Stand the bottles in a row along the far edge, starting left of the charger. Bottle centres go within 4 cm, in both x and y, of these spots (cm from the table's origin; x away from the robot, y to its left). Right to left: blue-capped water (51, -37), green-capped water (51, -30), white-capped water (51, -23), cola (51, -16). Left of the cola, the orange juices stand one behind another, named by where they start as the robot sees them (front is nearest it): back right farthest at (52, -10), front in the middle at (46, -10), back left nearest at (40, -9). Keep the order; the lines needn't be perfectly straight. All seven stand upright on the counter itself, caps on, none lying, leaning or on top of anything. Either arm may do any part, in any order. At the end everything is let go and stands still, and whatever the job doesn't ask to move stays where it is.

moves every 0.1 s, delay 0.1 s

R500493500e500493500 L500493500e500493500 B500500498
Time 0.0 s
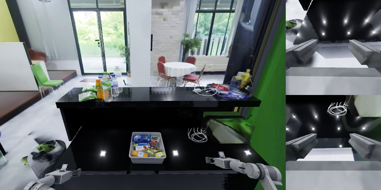C524 R618691413502567574600498498076e618646273 L387704403503566575600500496076e381648261 E500524

R502486500e501486500 L499486500e499486500
R502483500e501482500 L499482500e499482500
R501483501e501482500 L500482500e499482500
R501483500e501482500 L500481500e499482500
R501482500e501483500 L500482500e499483500
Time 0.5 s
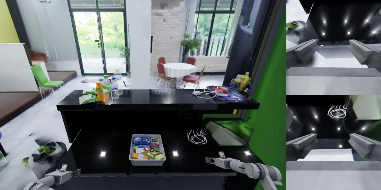C524 R614691412503567574600498497076e614645272 L384704403503566575600501495076e377648261 E500524

R501482500e501483500 L500482500e499483500
R501483500e501482500 L500482500e499482500
R501482501e501482500 L500482500e499482500
R502482501e501482500 L499482500e499482500
R502483500e501482500 L499482500e499482500
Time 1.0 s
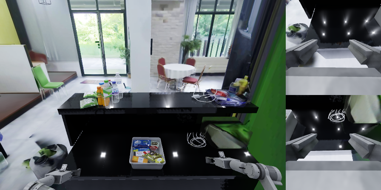C525 R618691413503567575600498498076e618646273 L387704403503566575600501496076e380648262 E500524

R501483500e500482500 L500482500e499482500
R501483500e500483500 L500482500e499483500
R501482500e501483500 L500482500e499483500
R501482500e501482500 L500482501e499482500
R501483500e501482500 L499482501e499482500
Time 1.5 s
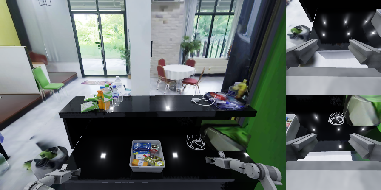C524 R621690414502567575600498499076e623644274 L391703401502566575600501497076e386646260 E500524

R501483500e501482500 L499482500e499482500
R502483500e501482500 L500482500e499482500
R502482500e501482500 L500482500e500482500
R501482501e501482501 L500482500e500483500
R501483501e501483500 L500482500e499483500
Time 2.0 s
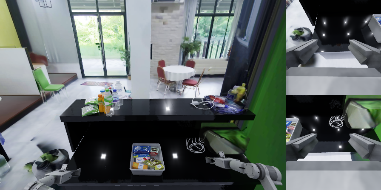C524 R618689415503567575600498498076e618644275 L387702406503566575600501496076e380646264 E500524

R501483500e501482500 L500482500e499482500
R501482500e500482500 L500482500e499482500
R501482500e500482500 L499482500e499482500
R501483500e501483500 L499482500e499483500
R502483500e501483500 L500482500e499483500
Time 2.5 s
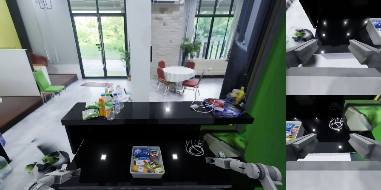C523 R612689418503567575600498498076e613643278 L382702408503566575600501496076e375645267 E500524

R501483500e501482500 L500482500e499482500
R501482500e501482500 L500482500e499482500
R501482500e501482500 L500482500e499482500
R501483501e501482500 L500482500e499482500
R501483501e501482500 L499482500e499482500
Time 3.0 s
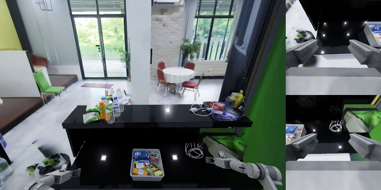C525 R616691414503567575600498498076e616646274 L385704404503566575600501496076e378648262 E500524

R502482500e501482500 L499482500e499482500
R501482500e501483500 L500482501e499482500
R501483500e501483500 L500482500e499483500
R501483500e501482500 L500482500e500482500
R501482500e500482500 L500482500e500482500
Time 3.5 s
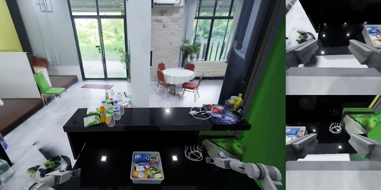C525 R620694414502567574600498499076e622648274 L389707401502566575600501497076e384650259 E500524

R501482500e500482500 L500482500e499482500
R502483500e501482500 L499482500e499482500
R502483501e501482500 L499482500e499482500
R501483500e501483500 L500482500e499483500
R501482500e501483500 L500482500e499483500
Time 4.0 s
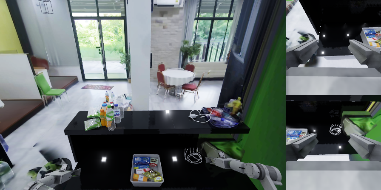C525 R617692414503567574600498497076e617647274 L386705405503566575600501496076e379649263 E500524

R501483500e501482500 L500482500e499482500
R501485500e501485500 L499485500e499485500
R501492500e501492500 L499492500e499492500
Re500496500 Le499496500
Re500496499 Le500496500
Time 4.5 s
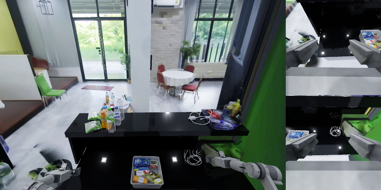C525 R614694412503566575600498498076e615650272 L384707403503566575600500496076e377652261 E500524

Re501496500 Le500496500
Re501496499 Le500496500
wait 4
R503495499500500500475
R505489498500500500475
R511476495499501500482
R517465492498503501500
R521455490496504501500
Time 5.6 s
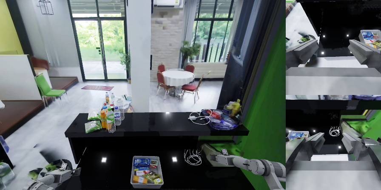C525 R618687410504567574600498496047e617650273 L384707403503566575600500496076e377652261 E500524

R524448489495504501500
R523451491498504500500
R519459491498503500500
R513472495
R508483498
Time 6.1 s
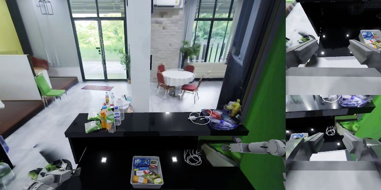C525 R629664405508572569599499490049e623646283 L384707403503566575600500496076e377652261 E500524

R503492499
R501497500
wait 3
B505501503
B509503507
B514504510
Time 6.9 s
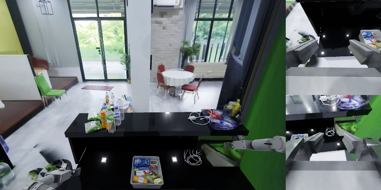C525 R630661404508572569599499490049e624645286 L384707403503566575600500496076e377652261 E500524

B517506511
B518506513
B519507514
B519507514
B519507514
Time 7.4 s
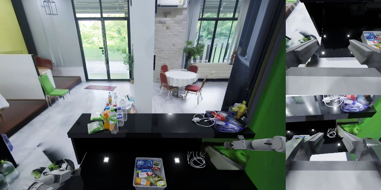C524 R634657413507572569600499491049e629641293 L388703409502566575600500497076e382648267 E500524

B519507514
B519507515
B519507515
B519507514
B519507514
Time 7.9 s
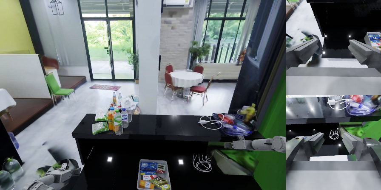C524 R629655406508572569599499489049e622639287 L383701405503566575600500496076e375646263 E500524

B518507514
B518507514
B518507514
B519507514
B519507514
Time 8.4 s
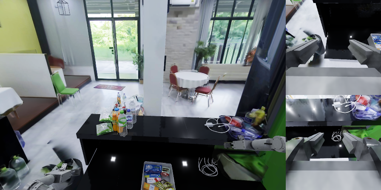C524 R632655407508572569599499490049e626639287 L386701405503566575600500496076e379646263 E500524

B519507514
B519507514
B519507514
B519507514
B519507514
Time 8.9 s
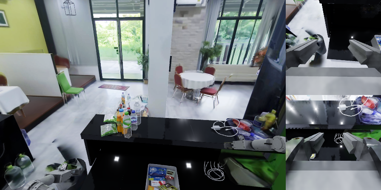C524 R632657413506572569600499492049e629641293 L386703406501566575600500498076e382648263 E500524

B519506514
B519506514
B519506514
B519507514
B519507514
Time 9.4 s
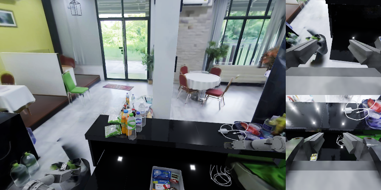C524 R632656408507572569600499490049e627640289 L386702405502566575600500497076e380647263 E500524

B519507514
B519507514
B519507514
B519507514
B519507514
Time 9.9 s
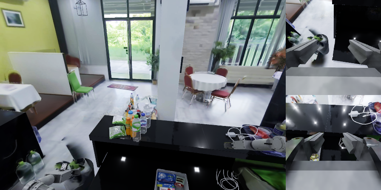C525 R632657405508572569599499489049e626641286 L386703404503566575600500496076e379648262 E500524

B519507514
B519507514
B519506514
B519506514
B519506514
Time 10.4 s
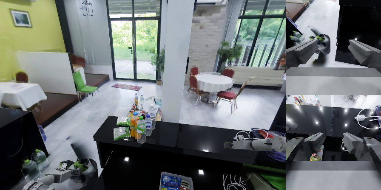C525 R631657406508572569599499490049e625641286 L385703404503566575600500496076e378648262 E500524

B519507514
B519507514
B519507514
B519507514
B519507515
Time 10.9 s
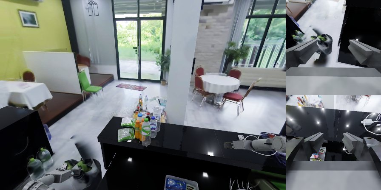C524 R630656406507572569600499491049e625640287 L384702402502566575600500497076e378647260 E500524

B519507514
B519506514
B519506514
B519506514
B519507514
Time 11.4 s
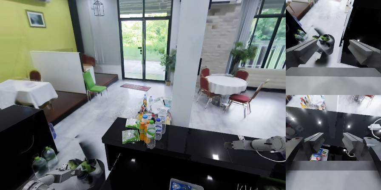C524 R633654408507572569600499490049e627637288 L387700405503566575600500496076e380645263 E500524

B519507514
B519507514
B519507514
B519506514
B519506514
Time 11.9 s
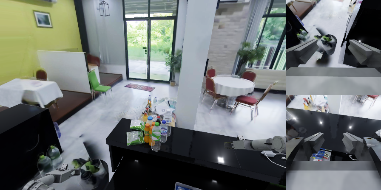C524 R634654406507572569599499490049e628638286 L388700403503566575600500496076e381645261 E500524

B519506514
B519507514
B519507514
B519507515
B519506515
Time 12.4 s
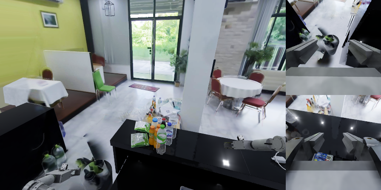C524 R631658407507572569600499491049e626642287 L385704402502566575600500497076e380649260 E500524

B519506514
B519506514
B519507514
B519507514
B519507514
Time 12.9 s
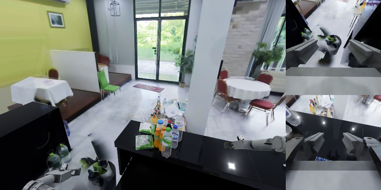C524 R630654405507572569600499490049e624638286 L383700403503566575600500496076e377645260 E500524

B519506514
B519506514
B519506514
B519506514
B519507514
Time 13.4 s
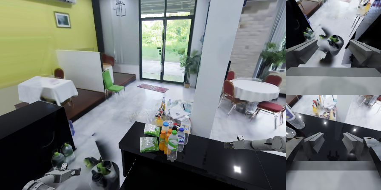C523 R633654407507572569600499490049e627638288 L387700405503566575600500496076e380645263 E500524

B519507514
B519507514
B519506514
B519506514
B519506514
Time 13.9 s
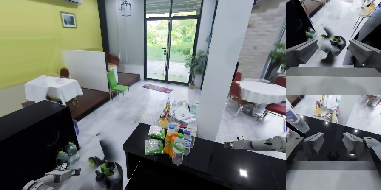C523 R631654408507572569599499490049e625638289 L385700406503566575600500496076e378645264 E500524

B519506514
B519506514
B519506514
B515505511
B510503507
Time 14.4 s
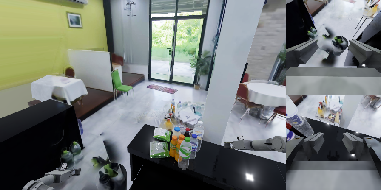C524 R632658408507572569600499491049e628642288 L386704404502566575600500497076e381649262 E500524

B506502504
hold
hold
hold
E310568
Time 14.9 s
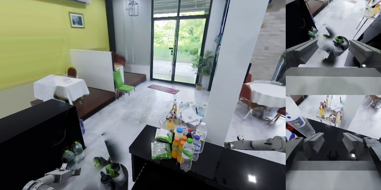C524 R632658409507572569599499490049e627642290 L386704407503566575600500496076e379649265 E500524

E310568
E356524
E427501
E483500
hold
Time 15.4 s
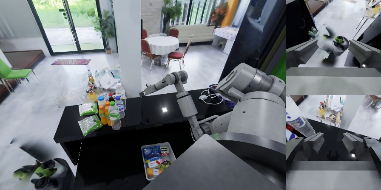C538 R503653449464572559585499553049e571637352 L309699297456566561581500558076e391644181 E462538

hold
R495497496
R490493492
R477485484498497498500
R466478477495494496500
R457469473493491495500
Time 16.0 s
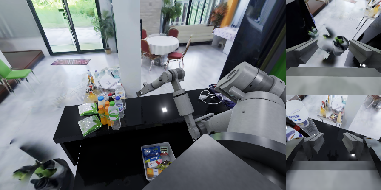C538 R496649444463574556583499555049e564635355 L309699297456566561581500558076e391644181 E462538

R452466469492488494500
R451467469492488494500
R450469469493489494500
R457479477495493496500
R462486484497496498500
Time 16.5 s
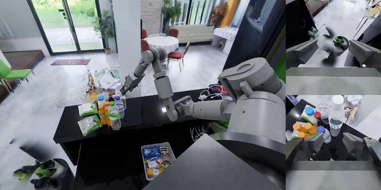C538 R471633429463585538571500570049e539620368 L309699297456566561581500558076e391644180 E462538

R476499492
R487506500
R495505501
hold
hold
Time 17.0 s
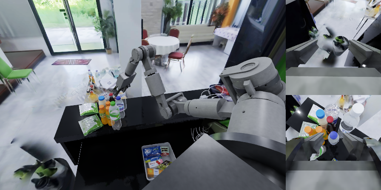C538 R462634425464587534569500573049e531616368 L309699297456566561581500558076e391644180 E462538

hold
R499507502
R497513503
R495520506
R492525508
R493520506
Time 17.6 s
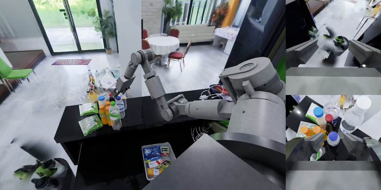C538 R460640428463586535569500572049e533618366 L309699297456566561581500558076e391644180 E462538

R496512504
R498506502
hold
hold
hold
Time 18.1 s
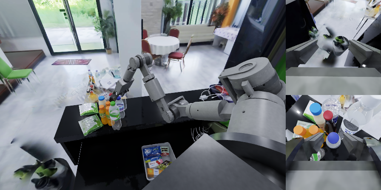C538 R459645429464586534569500572049e534620365 L309699297456566561581500558076e391644180 E462538

R500499500501499500460
R500499500500499500460
R500500500500500500463
R500500500500500500473
R500499500500500500473
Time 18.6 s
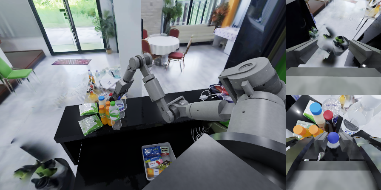C538 R459645429464586535569500573028e534620365 L309699297456566561581500558076e391644180 E462538

R500499500500500500473
R500496500
R500491500
R500482500
R500475500501499500490
R499479500
R499486501
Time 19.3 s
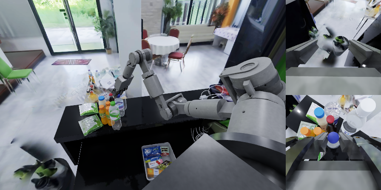C538 R459638428464587534568500573028e531617367 L309699297456566561581500558076e391644180 E462538

R500493500
R500498500
hold
hold
R507499501
R514499501
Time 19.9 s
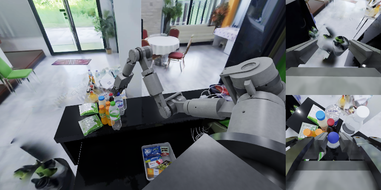C538 R459636428464587534568500573028e531616368 L309699297456566561581500558076e391644180 E462538

R529500504500502500490
R542500508500503500490
R553500515500506500490
R560501520500508500490
R560501525500510500490
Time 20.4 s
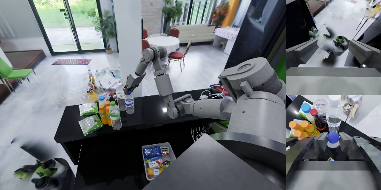C538 R480636433466587537573500569028e542619371 L309699297456566561581500558076e391644180 E462538

R560501529500511500490
R558500529500512500490
R558500530499513500490
R557500530500513500490
R558500530500514500490
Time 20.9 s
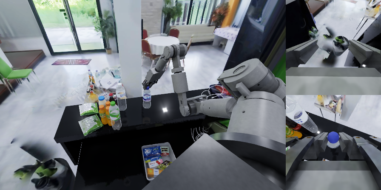C538 R511636448474587543586500552028e559621376 L309699297456566561581500558076e391644180 E462538

R558500530500514500490
R558500530500514500490
R558499530500515500490
R557499530500515500490
R557500530500514500490
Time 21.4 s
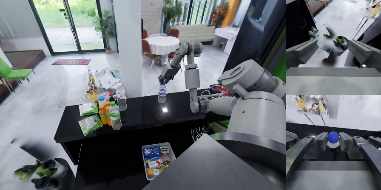C538 R542636464486587548596500527028e573619380 L309699297456566561581500558076e391644180 E462538

R558500529500513500490
R558499529500513500490
R557499529500512500490
R557499530500511500490
R557499530500510500490
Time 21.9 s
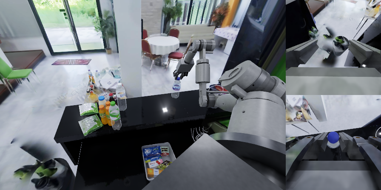C538 R573637480498587549600500503028e584613385 L309699297456566561581500558076e391644180 E462538

R556500528500509500490
R554501527500508500490
R542507521500504500490
R530512516
R515516508
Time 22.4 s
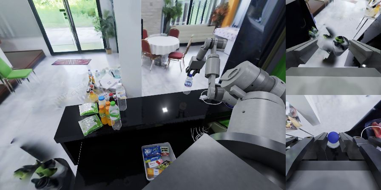C538 R599639494505587549600500490028e594606389 L309699297456566561581500558076e391644181 E462538

R505518502
R501515500
R500512500
R499507500
hold
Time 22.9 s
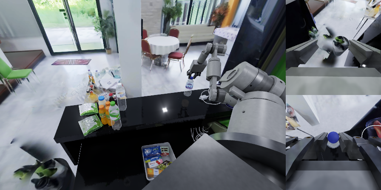C538 R603645495505586550599500490028e595607387 L309699297456566561581500558076e391644180 E462538

hold
hold
R500499500500500500521
R500499500500500500521
R500500499500500500520
R500500500500500500507
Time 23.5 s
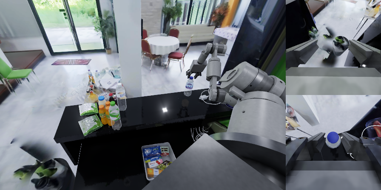C538 R603645496505586550599500490045e595607387 L309699297456566561581500558076e391644180 E462538

hold
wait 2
R500494496
R500488493
R497482489
R494477485500499500500
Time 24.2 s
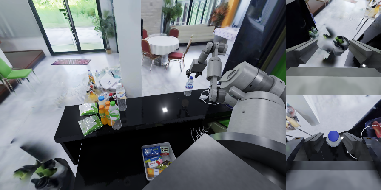C538 R602642493505586550600500490048e595608387 L309699297456566561581500558076e391644180 E462538

R481479477500496500500
R468481470500494500500
R458486466500492500500
R452491465499491500500
R449493465500490500500
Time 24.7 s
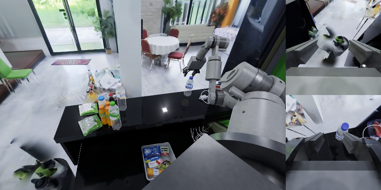C538 R587632479500586551600500500048e593611385 L309699297456566561581500558076e391644180 E462538

R448494466500488500500
R448494466500487500500
R448494466500487500500
R448494466500487500500
R448494466500486500500
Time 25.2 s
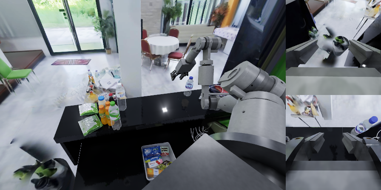C538 R559628461489586549597500523048e584616382 L309699297456566561581500558076e391644180 E462538

R448494466500486500500
R448494466500486500500
R447494466500485500500
R448493466500485500500
R448493465500486500500
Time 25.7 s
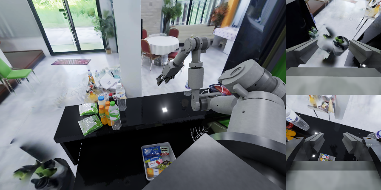C538 R533626444477586545589500545048e573618381 L309699297456566561581500558076e391644180 E462538

R447493465500486500500e476496502
R447493466500486500500e476495502
R448493466501486500500
R448494465500488500500
R448494465500489500500
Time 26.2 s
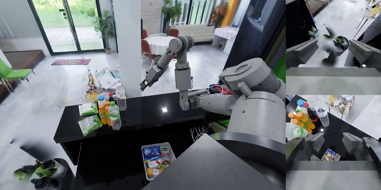C538 R502622423466586537572499569048e556616381 L309699297456566561581500558076e391644180 E462538

R448493466500490500500e468492496
R448493466500490500500e468491495
R448495467500491500500
R447498467500494500500
R454503475500497500500
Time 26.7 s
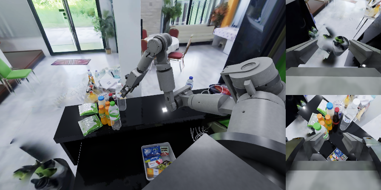C538 R477620406460587530560499580048e539613377 L309699297456566561581500558076e391644180 E462538

R461507482
R475509491
R487510499
R495506501
hold
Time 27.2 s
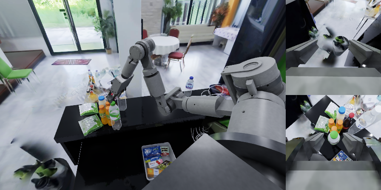C538 R459623398459587529557500582048e529613370 L309699297456566561581500558076e391644180 E462538

hold
hold
R498505502
R496511504
R494517506
R492522507500500501500
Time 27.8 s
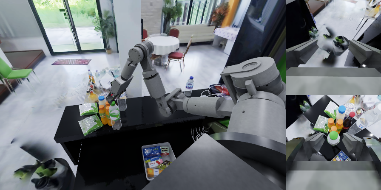C538 R458626400459587529558500582048e530614370 L309699297456566561581500558076e391644180 E462538

R494518505
R496512503
R498505502
hold
hold
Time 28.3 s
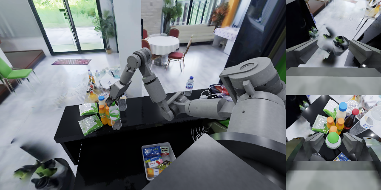C538 R455633402459586529558500582048e534619367 L309699297456566561581500558076e391644180 E462538

hold
R500500500500500500460
R500500500500500500460
R500500500500500500464
R500500500500500500473
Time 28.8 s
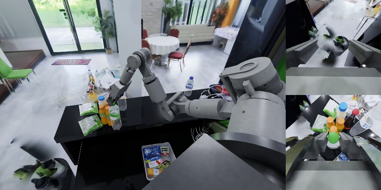C538 R455634402459586529558500582028e534619367 L309699297456566561581500558076e391644180 E462538

R500499500500500500473
R500499500500500500473
R500496500
R500491500
R499482499
R499475500
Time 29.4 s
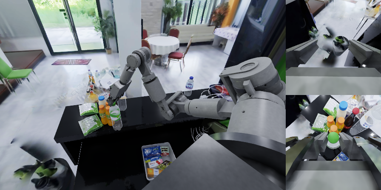C538 R456632401460587528557500582028e533617368 L309699297456566561581500558076e391644180 E462538

R499479501
R499486500
R500493500
R500498501
hold
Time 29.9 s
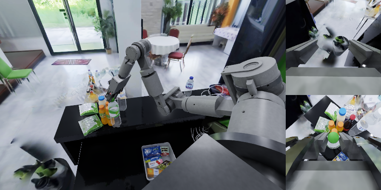C538 R455625401459587528557500582028e529613370 L309699297456566561581500558076e391644180 E462538

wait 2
R505499504
R511499508
R524499517500501500490
R534499524500503500490
R544500531500506499490
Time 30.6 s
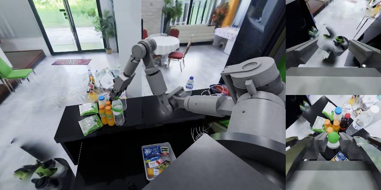C538 R463625406459587529558500581028e534613373 L309699297456566561581500558076e391644180 E462538

R550500536500509499490
R553500538500511500490
R553500538500511500490
R553501537500512500490
R552500537500514500490
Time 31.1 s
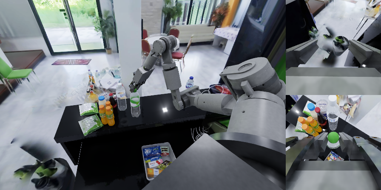C538 R490625425466587536572500569028e551614381 L309699297456566561581500558076e391644180 E462538

R552500537500514500490
R552500536500514500490
R553500537500515500490
R553500537500515500490
R553499537500515499490
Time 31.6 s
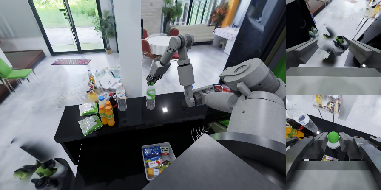C538 R518625445476587543588500548028e567613385 L309699297456566561581500558076e391644180 E462538

R553499537500515499490
R552499537500515500490
R552500536500515500490
R552500536500513500490
R553499536500513500490
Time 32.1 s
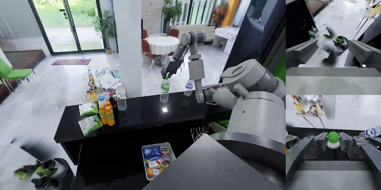C538 R546625465489587548598500522028e580609389 L309699297456566561581500558076e391644180 E462538

R553499537501512500490
R552499536500510500490
R551500535500509500490
R549501534500508500490
R537508525500504499490
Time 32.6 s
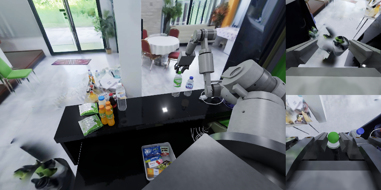C538 R574626484499587549600500502028e591603392 L309699297456566561581500558076e391644180 E462538

R526513518
R513516509
R504517503
R501515500
R500511499
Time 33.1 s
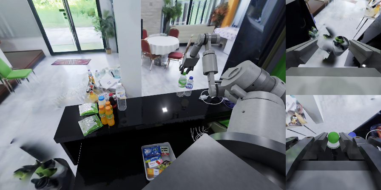C538 R584633491501587549600499499028e595603391 L309699297456566561581500558076e391644180 E462538

R500505500
hold
hold
hold
R501500500500500500521
R501500500500500500521
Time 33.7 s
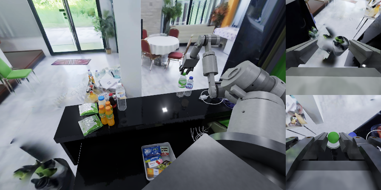C538 R584634492501587550600499499028e595604390 L309699297456566561581500558076e391644180 E462538

R500500500500500500520
R500500500500500500507
hold
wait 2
R500494497
R500489494
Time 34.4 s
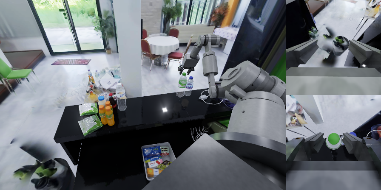C538 R584634492501587550600499499048e595604390 L309699297456566561581500558076e391644180 E462538

R498483489
R495477486500499500500
R480479482500496501500
R467482479500495501500
R455487478500493500500
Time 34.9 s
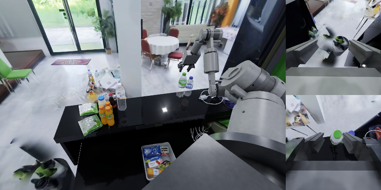C538 R579624484499586550600500503048e594602391 L309699297456566561581500558076e391644180 E462538

R445492478500491500500
R442495478500489500500
R441496479500488500500
R441496479500488500500
R441496479500488500500
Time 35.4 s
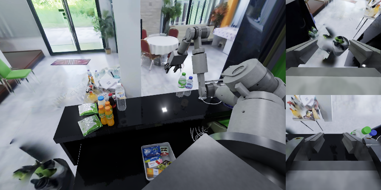C538 R549620473490586549598500521048e581604392 L309699297456566561581500558076e391644180 E462538

R441496479500487501500
R441496479500486501500
R440497479500487500500
R440496479500487500500
R441496479500487500500
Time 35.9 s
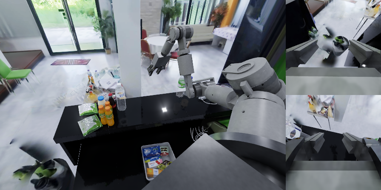C538 R517618462478586545590500544048e565605392 L309699297456566561581500558076e391644180 E462538

R441496478500488500500
R440496478500489501500
R441497479500490501500
R441499480500491500500
R441501481500493500500
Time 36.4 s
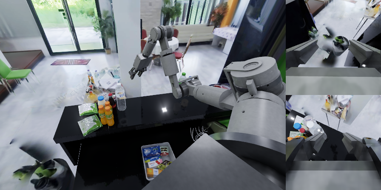C538 R485618450469587539578501562048e547603389 L309700297456566561581500558076e391644180 E462538

R448505486500496500500
R458509491
R475510498
R487510501
R496506502
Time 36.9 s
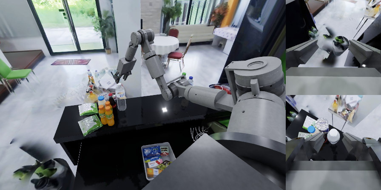C538 R463621444467587537574500567048e533601384 L309700297456566561581500558076e391644180 E462538

hold
hold
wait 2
R498505502
R496510504
R494517507
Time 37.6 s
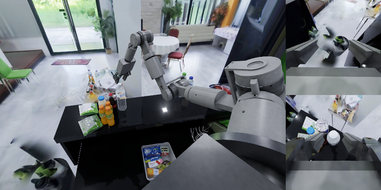C538 R462623446466587537575500567048e533601384 L309700297456566561581500558076e391644180 E462538

R493521509
R494517506
R496512504500499500500
R498505502
R500501501
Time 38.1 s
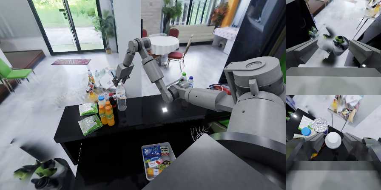C538 R460632450467587537575500566048e534604382 L309700297456566561581500558076e391644180 E462538

hold
hold
hold
R500500500500500500460
R500500500500500500460
R500500500500500500464
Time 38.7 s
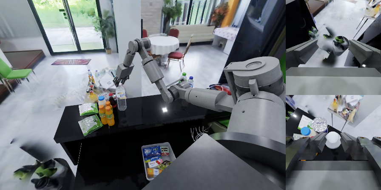C538 R460632450467587537575500567037e534604382 L309700297456566561581500558076e391644180 E462538

R500499500500500500473
R500500500500500500473
R500500500500500500473
R500495500
R500491500
R500483500
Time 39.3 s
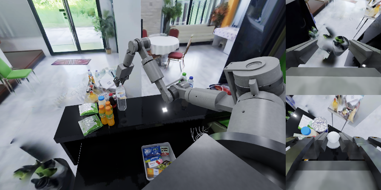C538 R460632449467587537574500567028e534603383 L309700297456566561581500558076e391644180 E462538

R500476500
R500480501
R499486501
R500493501
R500497500
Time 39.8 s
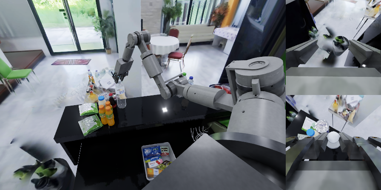C538 R459624449467587536574500567028e532599385 L309700297456566561581500558076e391644180 E462538

hold
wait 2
R506499503
R512500505
R526500510501502500490
R538500514500504500490
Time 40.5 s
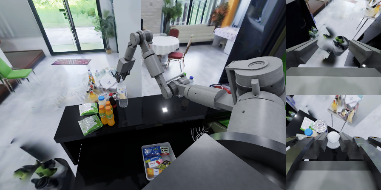C538 R464623450467587537575500567028e535600386 L309700297456566561581500558076e391644180 E462538

R549500519500506500490
R557500522500509500490
R559500522500511500490
R559500522500511500490
R559500522500512500490
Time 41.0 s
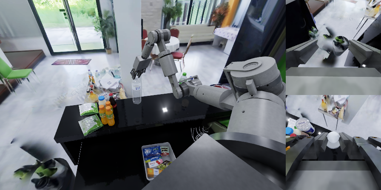C538 R491623461473587542584500555028e550603390 L309699297456566561581500558076e391644180 E462538

R559499522500513500490
R560499522500513499490
R560500522500513499490
R559500522501513500490
R559500522501513500490
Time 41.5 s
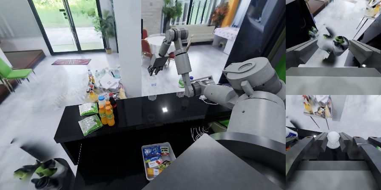C538 R523623472484587547594500534028e567603393 L309699297456566561581500558076e391644180 E462538

R559500522500512500490
R559499522500511500490e524495502
R557500521500510500490
R554502520500508500490
R541508515500505500490
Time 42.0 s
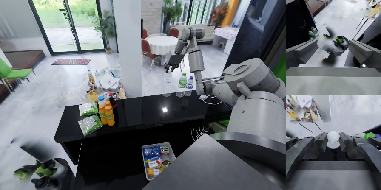C538 R554624484494587549599500513028e580602394 L309699297456566561581500558076e391644181 E462538

R528514510
R514517505
R505517501
R500514500
R500512500
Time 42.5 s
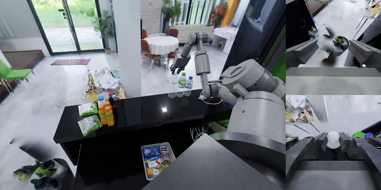C538 R565631488496587549599499510028e587604392 L309699297456566561581500558076e391644180 E462538

R500506500
hold
hold
hold
R500500500500500500521
R500500500500500500521
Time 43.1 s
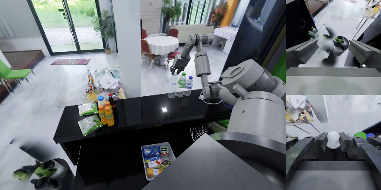C538 R565632489495586550599500510028e588605391 L309699297456566561581500558076e391644180 E462538

R500500500500500500520
R500500500500500500507
hold
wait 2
R500494497
R501488494
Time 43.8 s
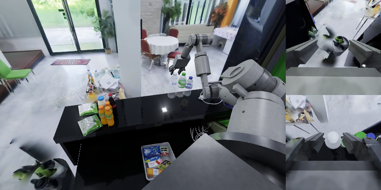C538 R565632488495586550599500510048e588605391 L309699297456566561581500558076e391644180 E462538

R499483489
R497479485500499500500
R483482481500497500500
R470486478500495500500
R457493475500493500500
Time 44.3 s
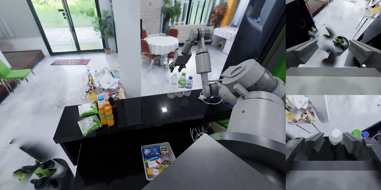C538 R561623481494586550599499513048e586604392 L309699297456566561581500558076e391644180 E462538

R447499473500491500500
R443502474500489500500
R442503475500488500500
R442504475500488500500
R443504475500488500500
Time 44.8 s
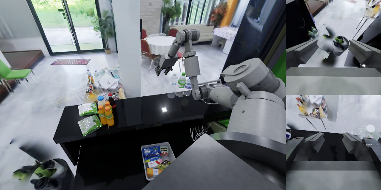C538 R532623467485586549595499531048e573607391 L309699297456566561581500558076e391644180 E462538

R443505474500487500500
R442504474500486500500
R442504475500487500500
R442504475500487500500
R443504474500487500500
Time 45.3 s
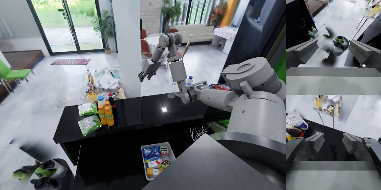C538 R501626453474586543585499553048e558610387 L309699297456566561581500558076e391644180 E462538

R442504474500488501500
R442504474500489500500
R443504474499490500500
R442506476500491500500
R442509476500492500500
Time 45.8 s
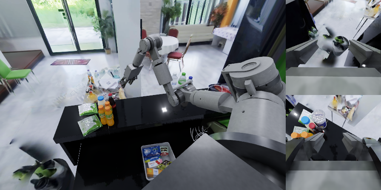C538 R470628440465587536572500570048e541609382 L309700297456566561581500558076e391644180 E462538

R451511482500496500500
R458514488
R473513495
R487511501
R496506502
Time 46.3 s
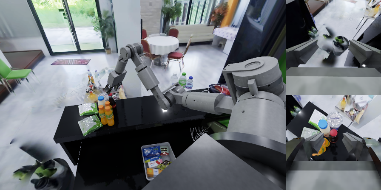C538 R448635432463587534567499574048e529608375 L309700297456566561581500558076e391644180 E462538

hold
hold
hold
R498505502
R495511504500499500500
R493517507
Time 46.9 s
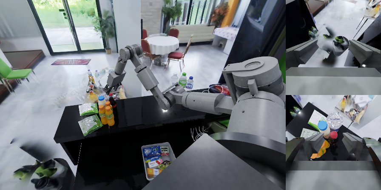C538 R447637434463586534568499574048e529609375 L309700297456566561581500558076e391644180 E462538

R492521509499499501500
R494517507
R497511504
R498505502
hold
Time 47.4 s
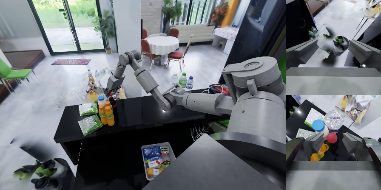C538 R444645438463586534567500574048e530610374 L309700297456566561581500558076e391644180 E462538

hold
hold
R500500500500500500460
R500500500500500500460
R500500500500500500464
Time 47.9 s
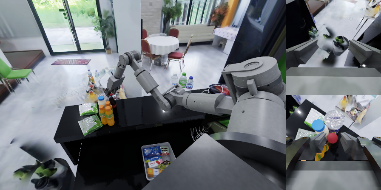C538 R444645438462586534567500574033e530610374 L309700297456566561581500558076e391644180 E462538

R500499500500500500472
R500499500500500500472
R500500500500500500472
R500496500
R500491500
R501483500
R500475500501500499490
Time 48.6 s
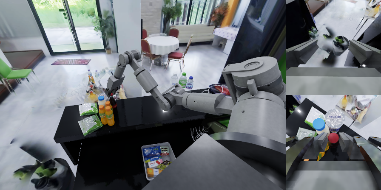C538 R445645437463587533567500575029e530610375 L309700297456566561581500558076e391644180 E462538

R499479500
R499486501
R500494501
R500497501
hold
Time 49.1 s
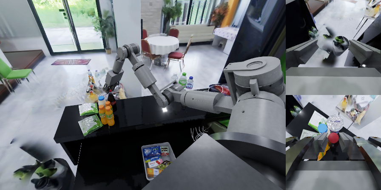C538 R444637437464587533566499575029e527605376 L309700297456566561581500558076e391644180 E462538

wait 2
R506499503
R511499505
R524500512500502500490
R536500517500504500490
R547501522500507500490
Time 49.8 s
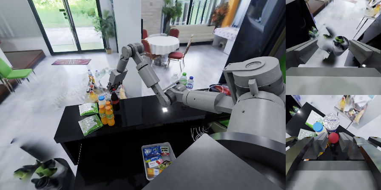C538 R452636440464587534568499573029e532607378 L309700297456566561581500558076e391644180 E462538

R554501526500510500490
R557501527500512500490
R557500526500513500490
R557500526500514500490
R557500527500514500490
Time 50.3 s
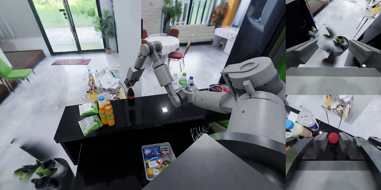C538 R477636452471587540580499560029e546611383 L309699297456566561581500558076e391644180 E462538

R557501527500514500490
R556500526500515500490
R556500526500515500490e521500504
R557500526500514500490
R557500526500513500490
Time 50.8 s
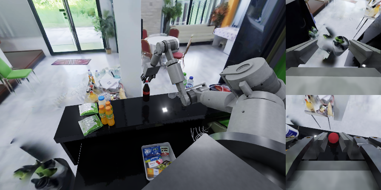C538 R507637467482587546593500536029e559612386 L309699297456566561581500558076e391644180 E462538

R556500526500512500490
R553501525500510500490
R551502524500509500490
R539508518500506500490
R526514512
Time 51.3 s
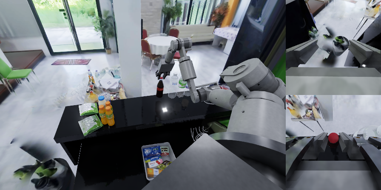C538 R537637480492587549599500516029e573610389 L309699297456566561581500558076e391644180 E462538

R513517505
R504517501
R500514500
R500511500
R500506500
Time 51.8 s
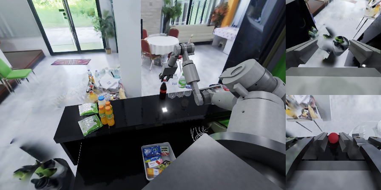C538 R544645484493587549599500514029e578612386 L309699297456566561581500558076e391644181 E462538

hold
hold
hold
R501500500500500499516
R500500500500500500516
R500500500500500500514
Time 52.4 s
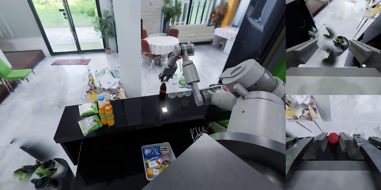C538 R544645484493586550599500514029e578613386 L309699297456566561581500558076e391644181 E462538

R500500500500500500506
hold
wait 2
R501494496
R501487493
R499481488
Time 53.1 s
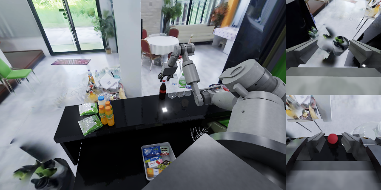C538 R544645484493586550599500514043e578613386 L309699297456566561581500558076e391644181 E462538

R496477483
R480481476500501500500
R465486470
R452491466500501500500
R446497465
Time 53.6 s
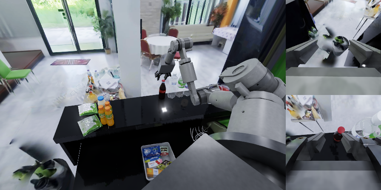C538 R536635473494586550599500512043e573612387 L309699297456566561581500558076e391644180 E462538

R443499465500501500500
R443500465
R443501465500501500500
R443501465
R442501464500501500500
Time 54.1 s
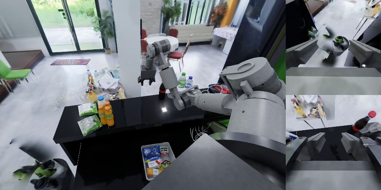C538 R504634452495586550600500509043e548614380 L309700297456566561581500558076e391644180 E462538

R443500465
R443500465500501500500
R443500465500502500500
R443500465
R443500465500501499500
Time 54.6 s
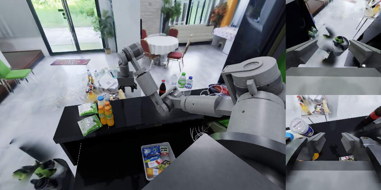C538 R473635433498587550600500505043e525611368 L309699297456566561581500558076e391644180 E462538

R443502465e457485466
R443504467e461484465
R452508474
R462511483
R478512494
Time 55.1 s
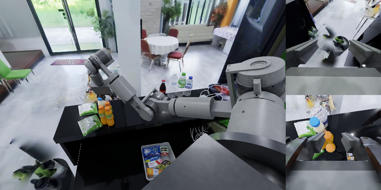C538 R445639417499587550600499504043e506604354 L309700297456566561581500558076e391644180 E462538

R491512501
R497507502
hold
hold
hold
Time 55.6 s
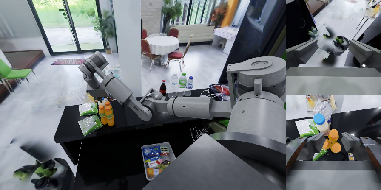C538 R441642417499587550600499504043e504602352 L309700297456566561581500558076e391644180 E462538

R500506503500501501508
R500511507500501501508
R500517510500500500506
R501521513
R501517510
R500512507
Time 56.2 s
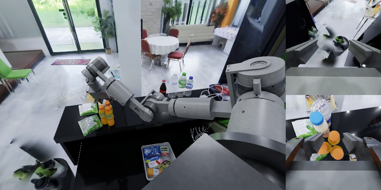C538 R441649422499586550600499504049e506604353 L309700297456566561581500558076e391644180 E462538

R500506503
hold
hold
hold
R499500500500500501460
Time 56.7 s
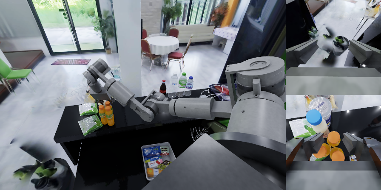C538 R441652423499586550600499504049e507605353 L309700297456566561581500558076e391644180 E462538

R500500500500500501460
R500500500500500500462
R500500500500500500472
R500499500500500500472
R500499500500500500472
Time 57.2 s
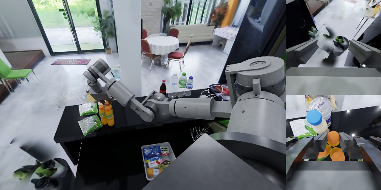C538 R441652423498586550600500504029e507604354 L309700297456566561581500558076e391644180 E462538

R500495500
R500491500
R499483500
R499476500
R499480501
R500486501
R500493500
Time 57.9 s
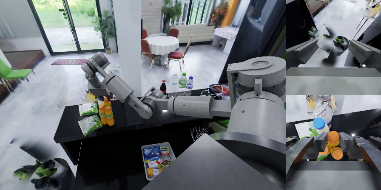C538 R441643423498587550600500504029e505601355 L309700297456566561581500558076e391644180 E462538

R500498500
hold
hold
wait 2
R504500506
R509499512
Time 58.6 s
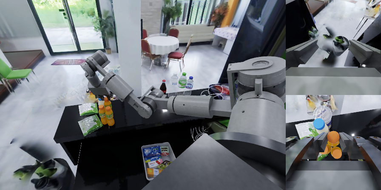C538 R441642423498587550600500503029e505601356 L309700297456566561581500558076e391644180 E462538

R521500524
R531500533
R543501538
R551501541
R554501539500502500490e529514518
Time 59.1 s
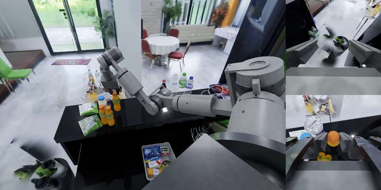C538 R456641439497586550600501504029e514605364 L309699297456566561581500558076e391644180 E462538

R556501536e529512516
R556501535500503500490
R556502535
R557501536500502500490
R558500535
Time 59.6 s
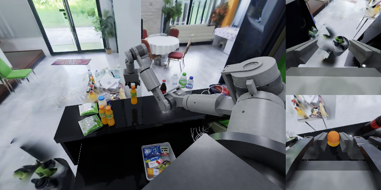C538 R486642458500587550600500501029e532610375 L309699297456566561581500558076e391644180 E462538

R557500535500502500490
R557500535500503500490
R555500534
R554501534
R543508526
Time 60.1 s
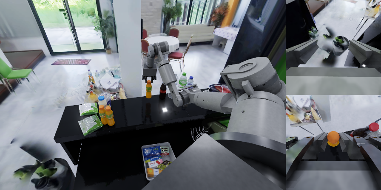C538 R516642477501587550600500498029e550611384 L309699297456566561581500558076e391644180 E462538

R532513519
R516517510
R505519502
R502515500
R500512500
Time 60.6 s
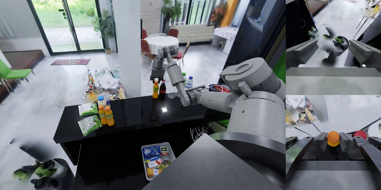C538 R528650484502587550600499498029e559613385 L309699297456566561581500558076e391644180 E462538

R499507500
hold
hold
hold
R500500500500501500520
R500500500500501500520
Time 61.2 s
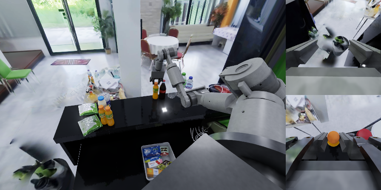C538 R528652484502586550600500498029e560614384 L309699297456566561581500558076e391644180 E462538

R500500500500500500519
R500500500500500500507
hold
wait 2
R500494496
R500488493
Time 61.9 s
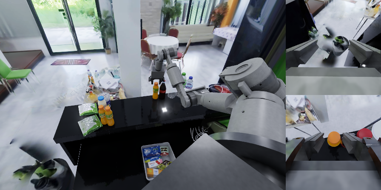C538 R528651484502586550600500497048e560614384 L309699297456566561581500558076e391644180 E462538

R497482487500498500500
R495477482500497500500
R482479471500493500500
R469483462500489500500
R460489457500485500500
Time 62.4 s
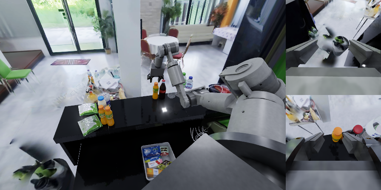C538 R522641473497586551600500505048e558614383 L309699297456566561581500558076e391644180 E462538

R455493456500483500500
R453496456500481500500
R453498455500480500500
R453498455499480500500
R453497455499479500500
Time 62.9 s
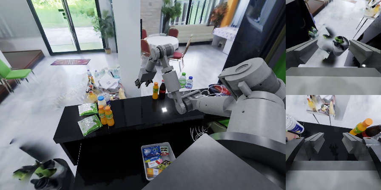C538 R498638450481586547592500538048e552618377 L309699297456566561581500558076e391644180 E462538

R452497455500479500500
R453497455500480500500
R453498455500481500500
R452498455500482500500
R452499456500485500500
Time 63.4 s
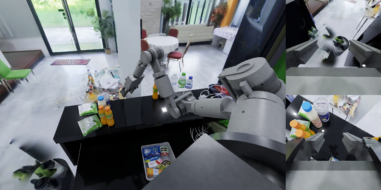C538 R472637425465586536571499570048e542620371 L309699297456566561581500558076e391644180 E462538

R452501457500487501500
R457506466500491501500
R463510474500496500500
R476510486
R487511497
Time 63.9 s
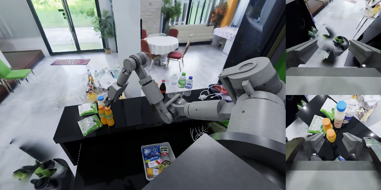C538 R451639408459587529558500581048e532620364 L309699297456566561581500558076e391644180 E462538

R495507500
hold
hold
hold
R498505502
R496511504
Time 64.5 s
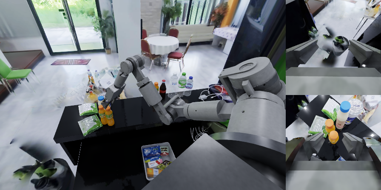C538 R447642407459586529558500582048e531621362 L309699297456566561581500558076e391644180 E462538

R494517505
R493522506
R494518505
R496511504
R498505502
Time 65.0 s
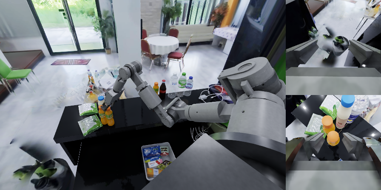C538 R444651410459586529558500581048e533623360 L309699297456566561581500558076e391644180 E462538

hold
hold
hold
R500500500500499500460
R500500500500499500460
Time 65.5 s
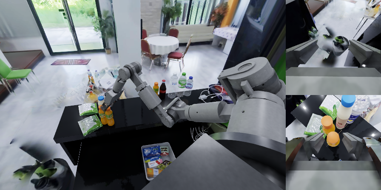C538 R444651410459586529558500581042e533623360 L309699297456566561581500558076e391644180 E462538

R500500500500500500464
R500500500500500500472
R500500500500500500472
R500500500500500500472
R500495500
R500491500
R500483500
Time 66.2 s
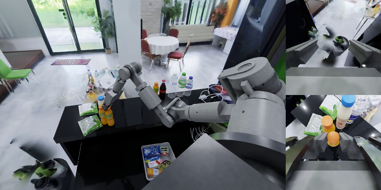C538 R444651410459587529558500582029e532622361 L309699297456566561581500558076e391644180 E462538

R500476500
R499480499
R499487500
R500494501
R500498501
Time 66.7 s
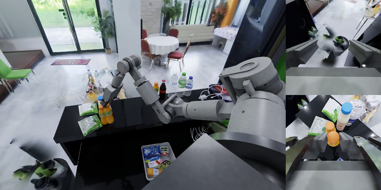C538 R444643409460587529557500582029e529619363 L309699297456566561581500558076e391644180 E462538

hold
hold
R506499504
R511499508
R525500517500502500490
R537501525500504500490
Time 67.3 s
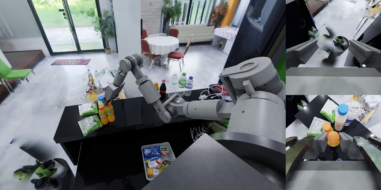C538 R447642412459587529558500582029e531619365 L309699297456566561581500558076e391644180 E462538

R546501532500507499490
R553501537500510499490
R554501537500512500490
R555501537500514500490
R555500537499514500490
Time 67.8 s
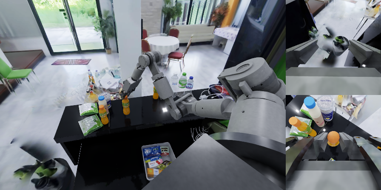C538 R473642430465587535571500571029e546621371 L309699297456566561581500558076e391644180 E462538

R555500538500515500490
R554500537500515500490
R553501536500514500490
R554500537500514500490
R554499537500513500490
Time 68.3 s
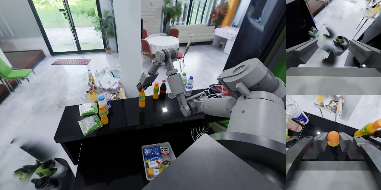C538 R502642449475587543587501549029e560621377 L309699297456566561581500558076e391644180 E462538

R553500536500511500490
R552501535500510500490
R541507528500507499490
R529514520500503499490
R515517510
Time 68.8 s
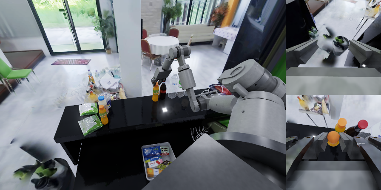C538 R527644467484587547595500533029e572619380 L309699297456566561581500558076e391644180 E462538

R505518503
R501515500
R501513499
R500507500
hold
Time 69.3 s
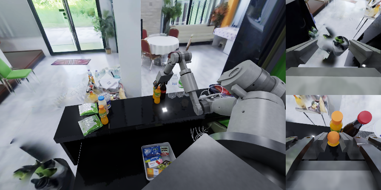C538 R531651469485587547595499532029e576621378 L309699297456566561581500558076e391644180 E462538

hold
hold
R500500500500500500521
R500500500500500500521
R500500499500500500519
R500500500500500500506
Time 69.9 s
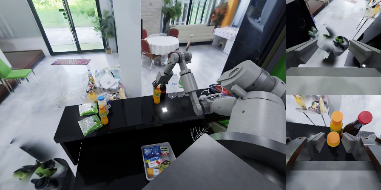C538 R531652469484587547595500532045e576621378 L309699297456566561581500558076e391644180 E462538

hold
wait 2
R501494496
R503487493
R501481489
R498477485500498500500
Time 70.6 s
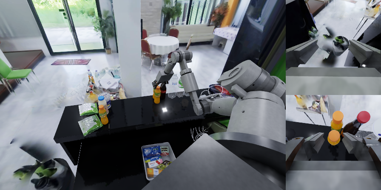C538 R531649467484587547595499533048e575621378 L309699297456566561581500558076e391644181 E462538

R482479477500495500500
R467483470500494500500
R453488467500491501500
R445493466500489501500
R442496466500487500500
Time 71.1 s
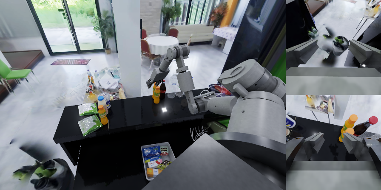C538 R515639453478587545590500543048e568620379 L309699297456566561581500558076e391644180 E462538

R442497466500486500500
R443496466500486500500
R443496467500486500500
R441497466500486501500
R442497466500487501500
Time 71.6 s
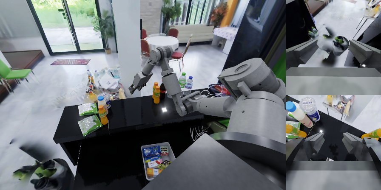C538 R485638435468587538576500565048e551620375 L309699297456566561581500558076e391644180 E462538

R442497466500487500500
R442497466500487500500
R442498467500489500500
R441500467501491500500
R448505474501494501500
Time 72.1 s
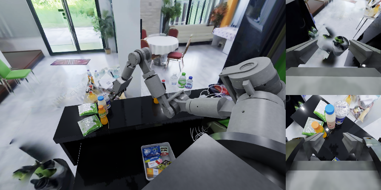C538 R453637416460587530560500580048e534617369 L309700297456566561581500558076e391644180 E462538

R454509480500497501500
R471511490
R485511498
R494506501
hold
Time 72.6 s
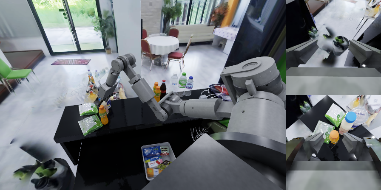C538 R436642410458586528555500583048e525615363 L309700297456566561581500558076e391644180 E462538

hold
hold
R498506502
R496511504
R494517506
R492521507
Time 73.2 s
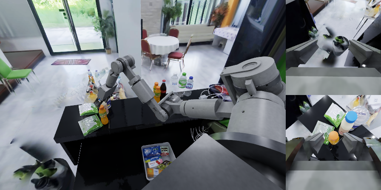C538 R435644411458586528556500583048e525616363 L309700297456566561581500558076e391644180 E462538

R494517505
R496512504
R498506502
hold
hold
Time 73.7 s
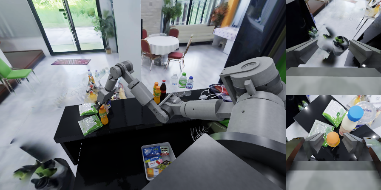C538 R432652414458586528556500583048e526617362 L309700297456566561581500558076e391644180 E462538

hold
R500499500500500499460
R500500500500500499460
R500500500500500500464
R500500500500500500471
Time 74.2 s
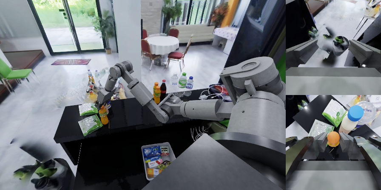C538 R432652414458586528556500583030e526617362 L309700297456566561581500558076e391644180 E462538

R500500500500500500471
R500499500500500500471
R500495500
R500491500
R499482501
R499475501500499499490
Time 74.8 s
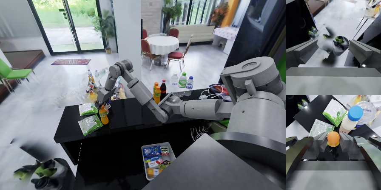C538 R432650413459587528556500583030e525616363 L309700297456566561581500558076e391644180 E462538

R499480501
R499486501
R500493500
R500498500
hold
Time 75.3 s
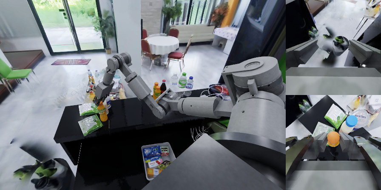C538 R432642412459587527555499584030e522612365 L309700297456566561581500558076e391644180 E462538

hold
R506500503
R513500506
R529499512500503500490
R544500517500505500490
R554501522500508500490
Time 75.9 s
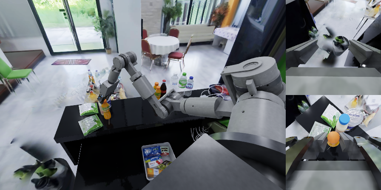C538 R438641416459587529556499583030e525614367 L309699297456566561581500558076e391644180 E462538

R560501525500511500490
R562502526500512500490
R563502525500513500490
R563501526500514500490
R562501526500515500490
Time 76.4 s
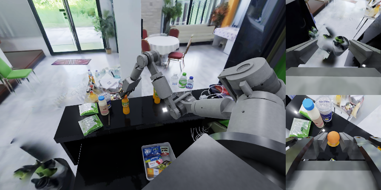C538 R473642430467587537573499568030e545621372 L309699297456566561581500558076e391644180 E462538

R563502525500515500490
R563501525500515500490
R562501525500514500490
R562501525500513500490
R562501524500512500490
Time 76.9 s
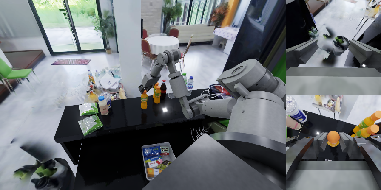C538 R506642444477587544589500546030e563623374 L309699297456566561581500558076e391644180 E462538

R561501525500510500490
R547507519500506500490
R535513514500504500490e520506492
R520517507e511508489
R507519502
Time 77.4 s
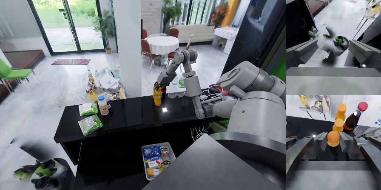C538 R532645454483586548594500533030e578625373 L309699297456566561581500558076e391644181 E462538

R502516500
R501513499
R500507500
hold
hold
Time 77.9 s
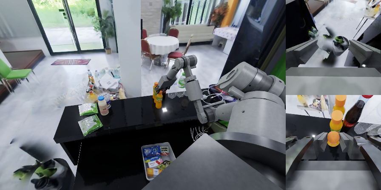C538 R533652454484586547595500533030e580628369 L309699297456566561581500558076e391644180 E462538

hold
R500499500500500500520
R500499500500500500520
R500500500500500500518
R500500500500500500506
hold
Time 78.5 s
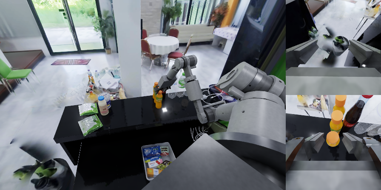C538 R533652454484586547595500533048e580627369 L309699297456566561581500558076e391644180 E462538

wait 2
R501494496
R503488493
R501481490500498500500
R498477488500496500500
R481478488500494500500
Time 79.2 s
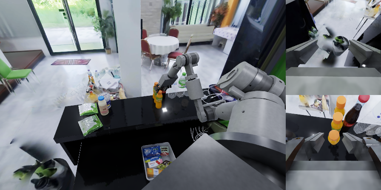C538 R533648451483586547594500534048e580627371 L309699297456566561581500558076e391644180 E462538

R466479487500492500500
R450481488500489500500
R439484489500487500500
R442486491501490500500
R449488492501493500500
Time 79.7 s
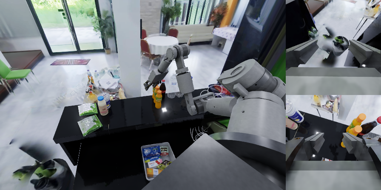C538 R510636445475586544586500551048e566621378 L309699297456566561581500558076e391644180 E462538

R464492494500496500500
R479495497
R491497499
R498499500
hold
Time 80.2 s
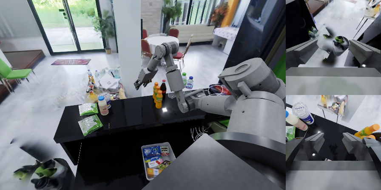C538 R497633442472586542583499556048e556618379 L309700297456566561581500558076e391644180 E462538

hold
hold
hold
hold
hold
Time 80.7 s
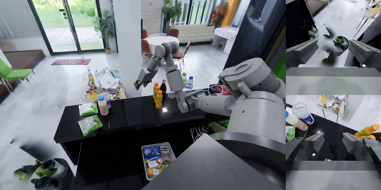C538 R497633442472586542583499556048e556618379 L309700297456566561581500558076e391644180 E462538

hold
hold
hold
hold
hold
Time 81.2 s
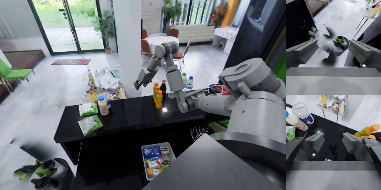C538 R497633442472586542583499556048e556618379 L309700297456566561581500558076e391644180 E462538

hold
hold
hold
hold
hold
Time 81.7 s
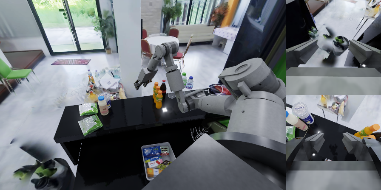C538 R497633442472586542583499556048e556618379 L309700297456566561581500558076e391644180 E462538

done
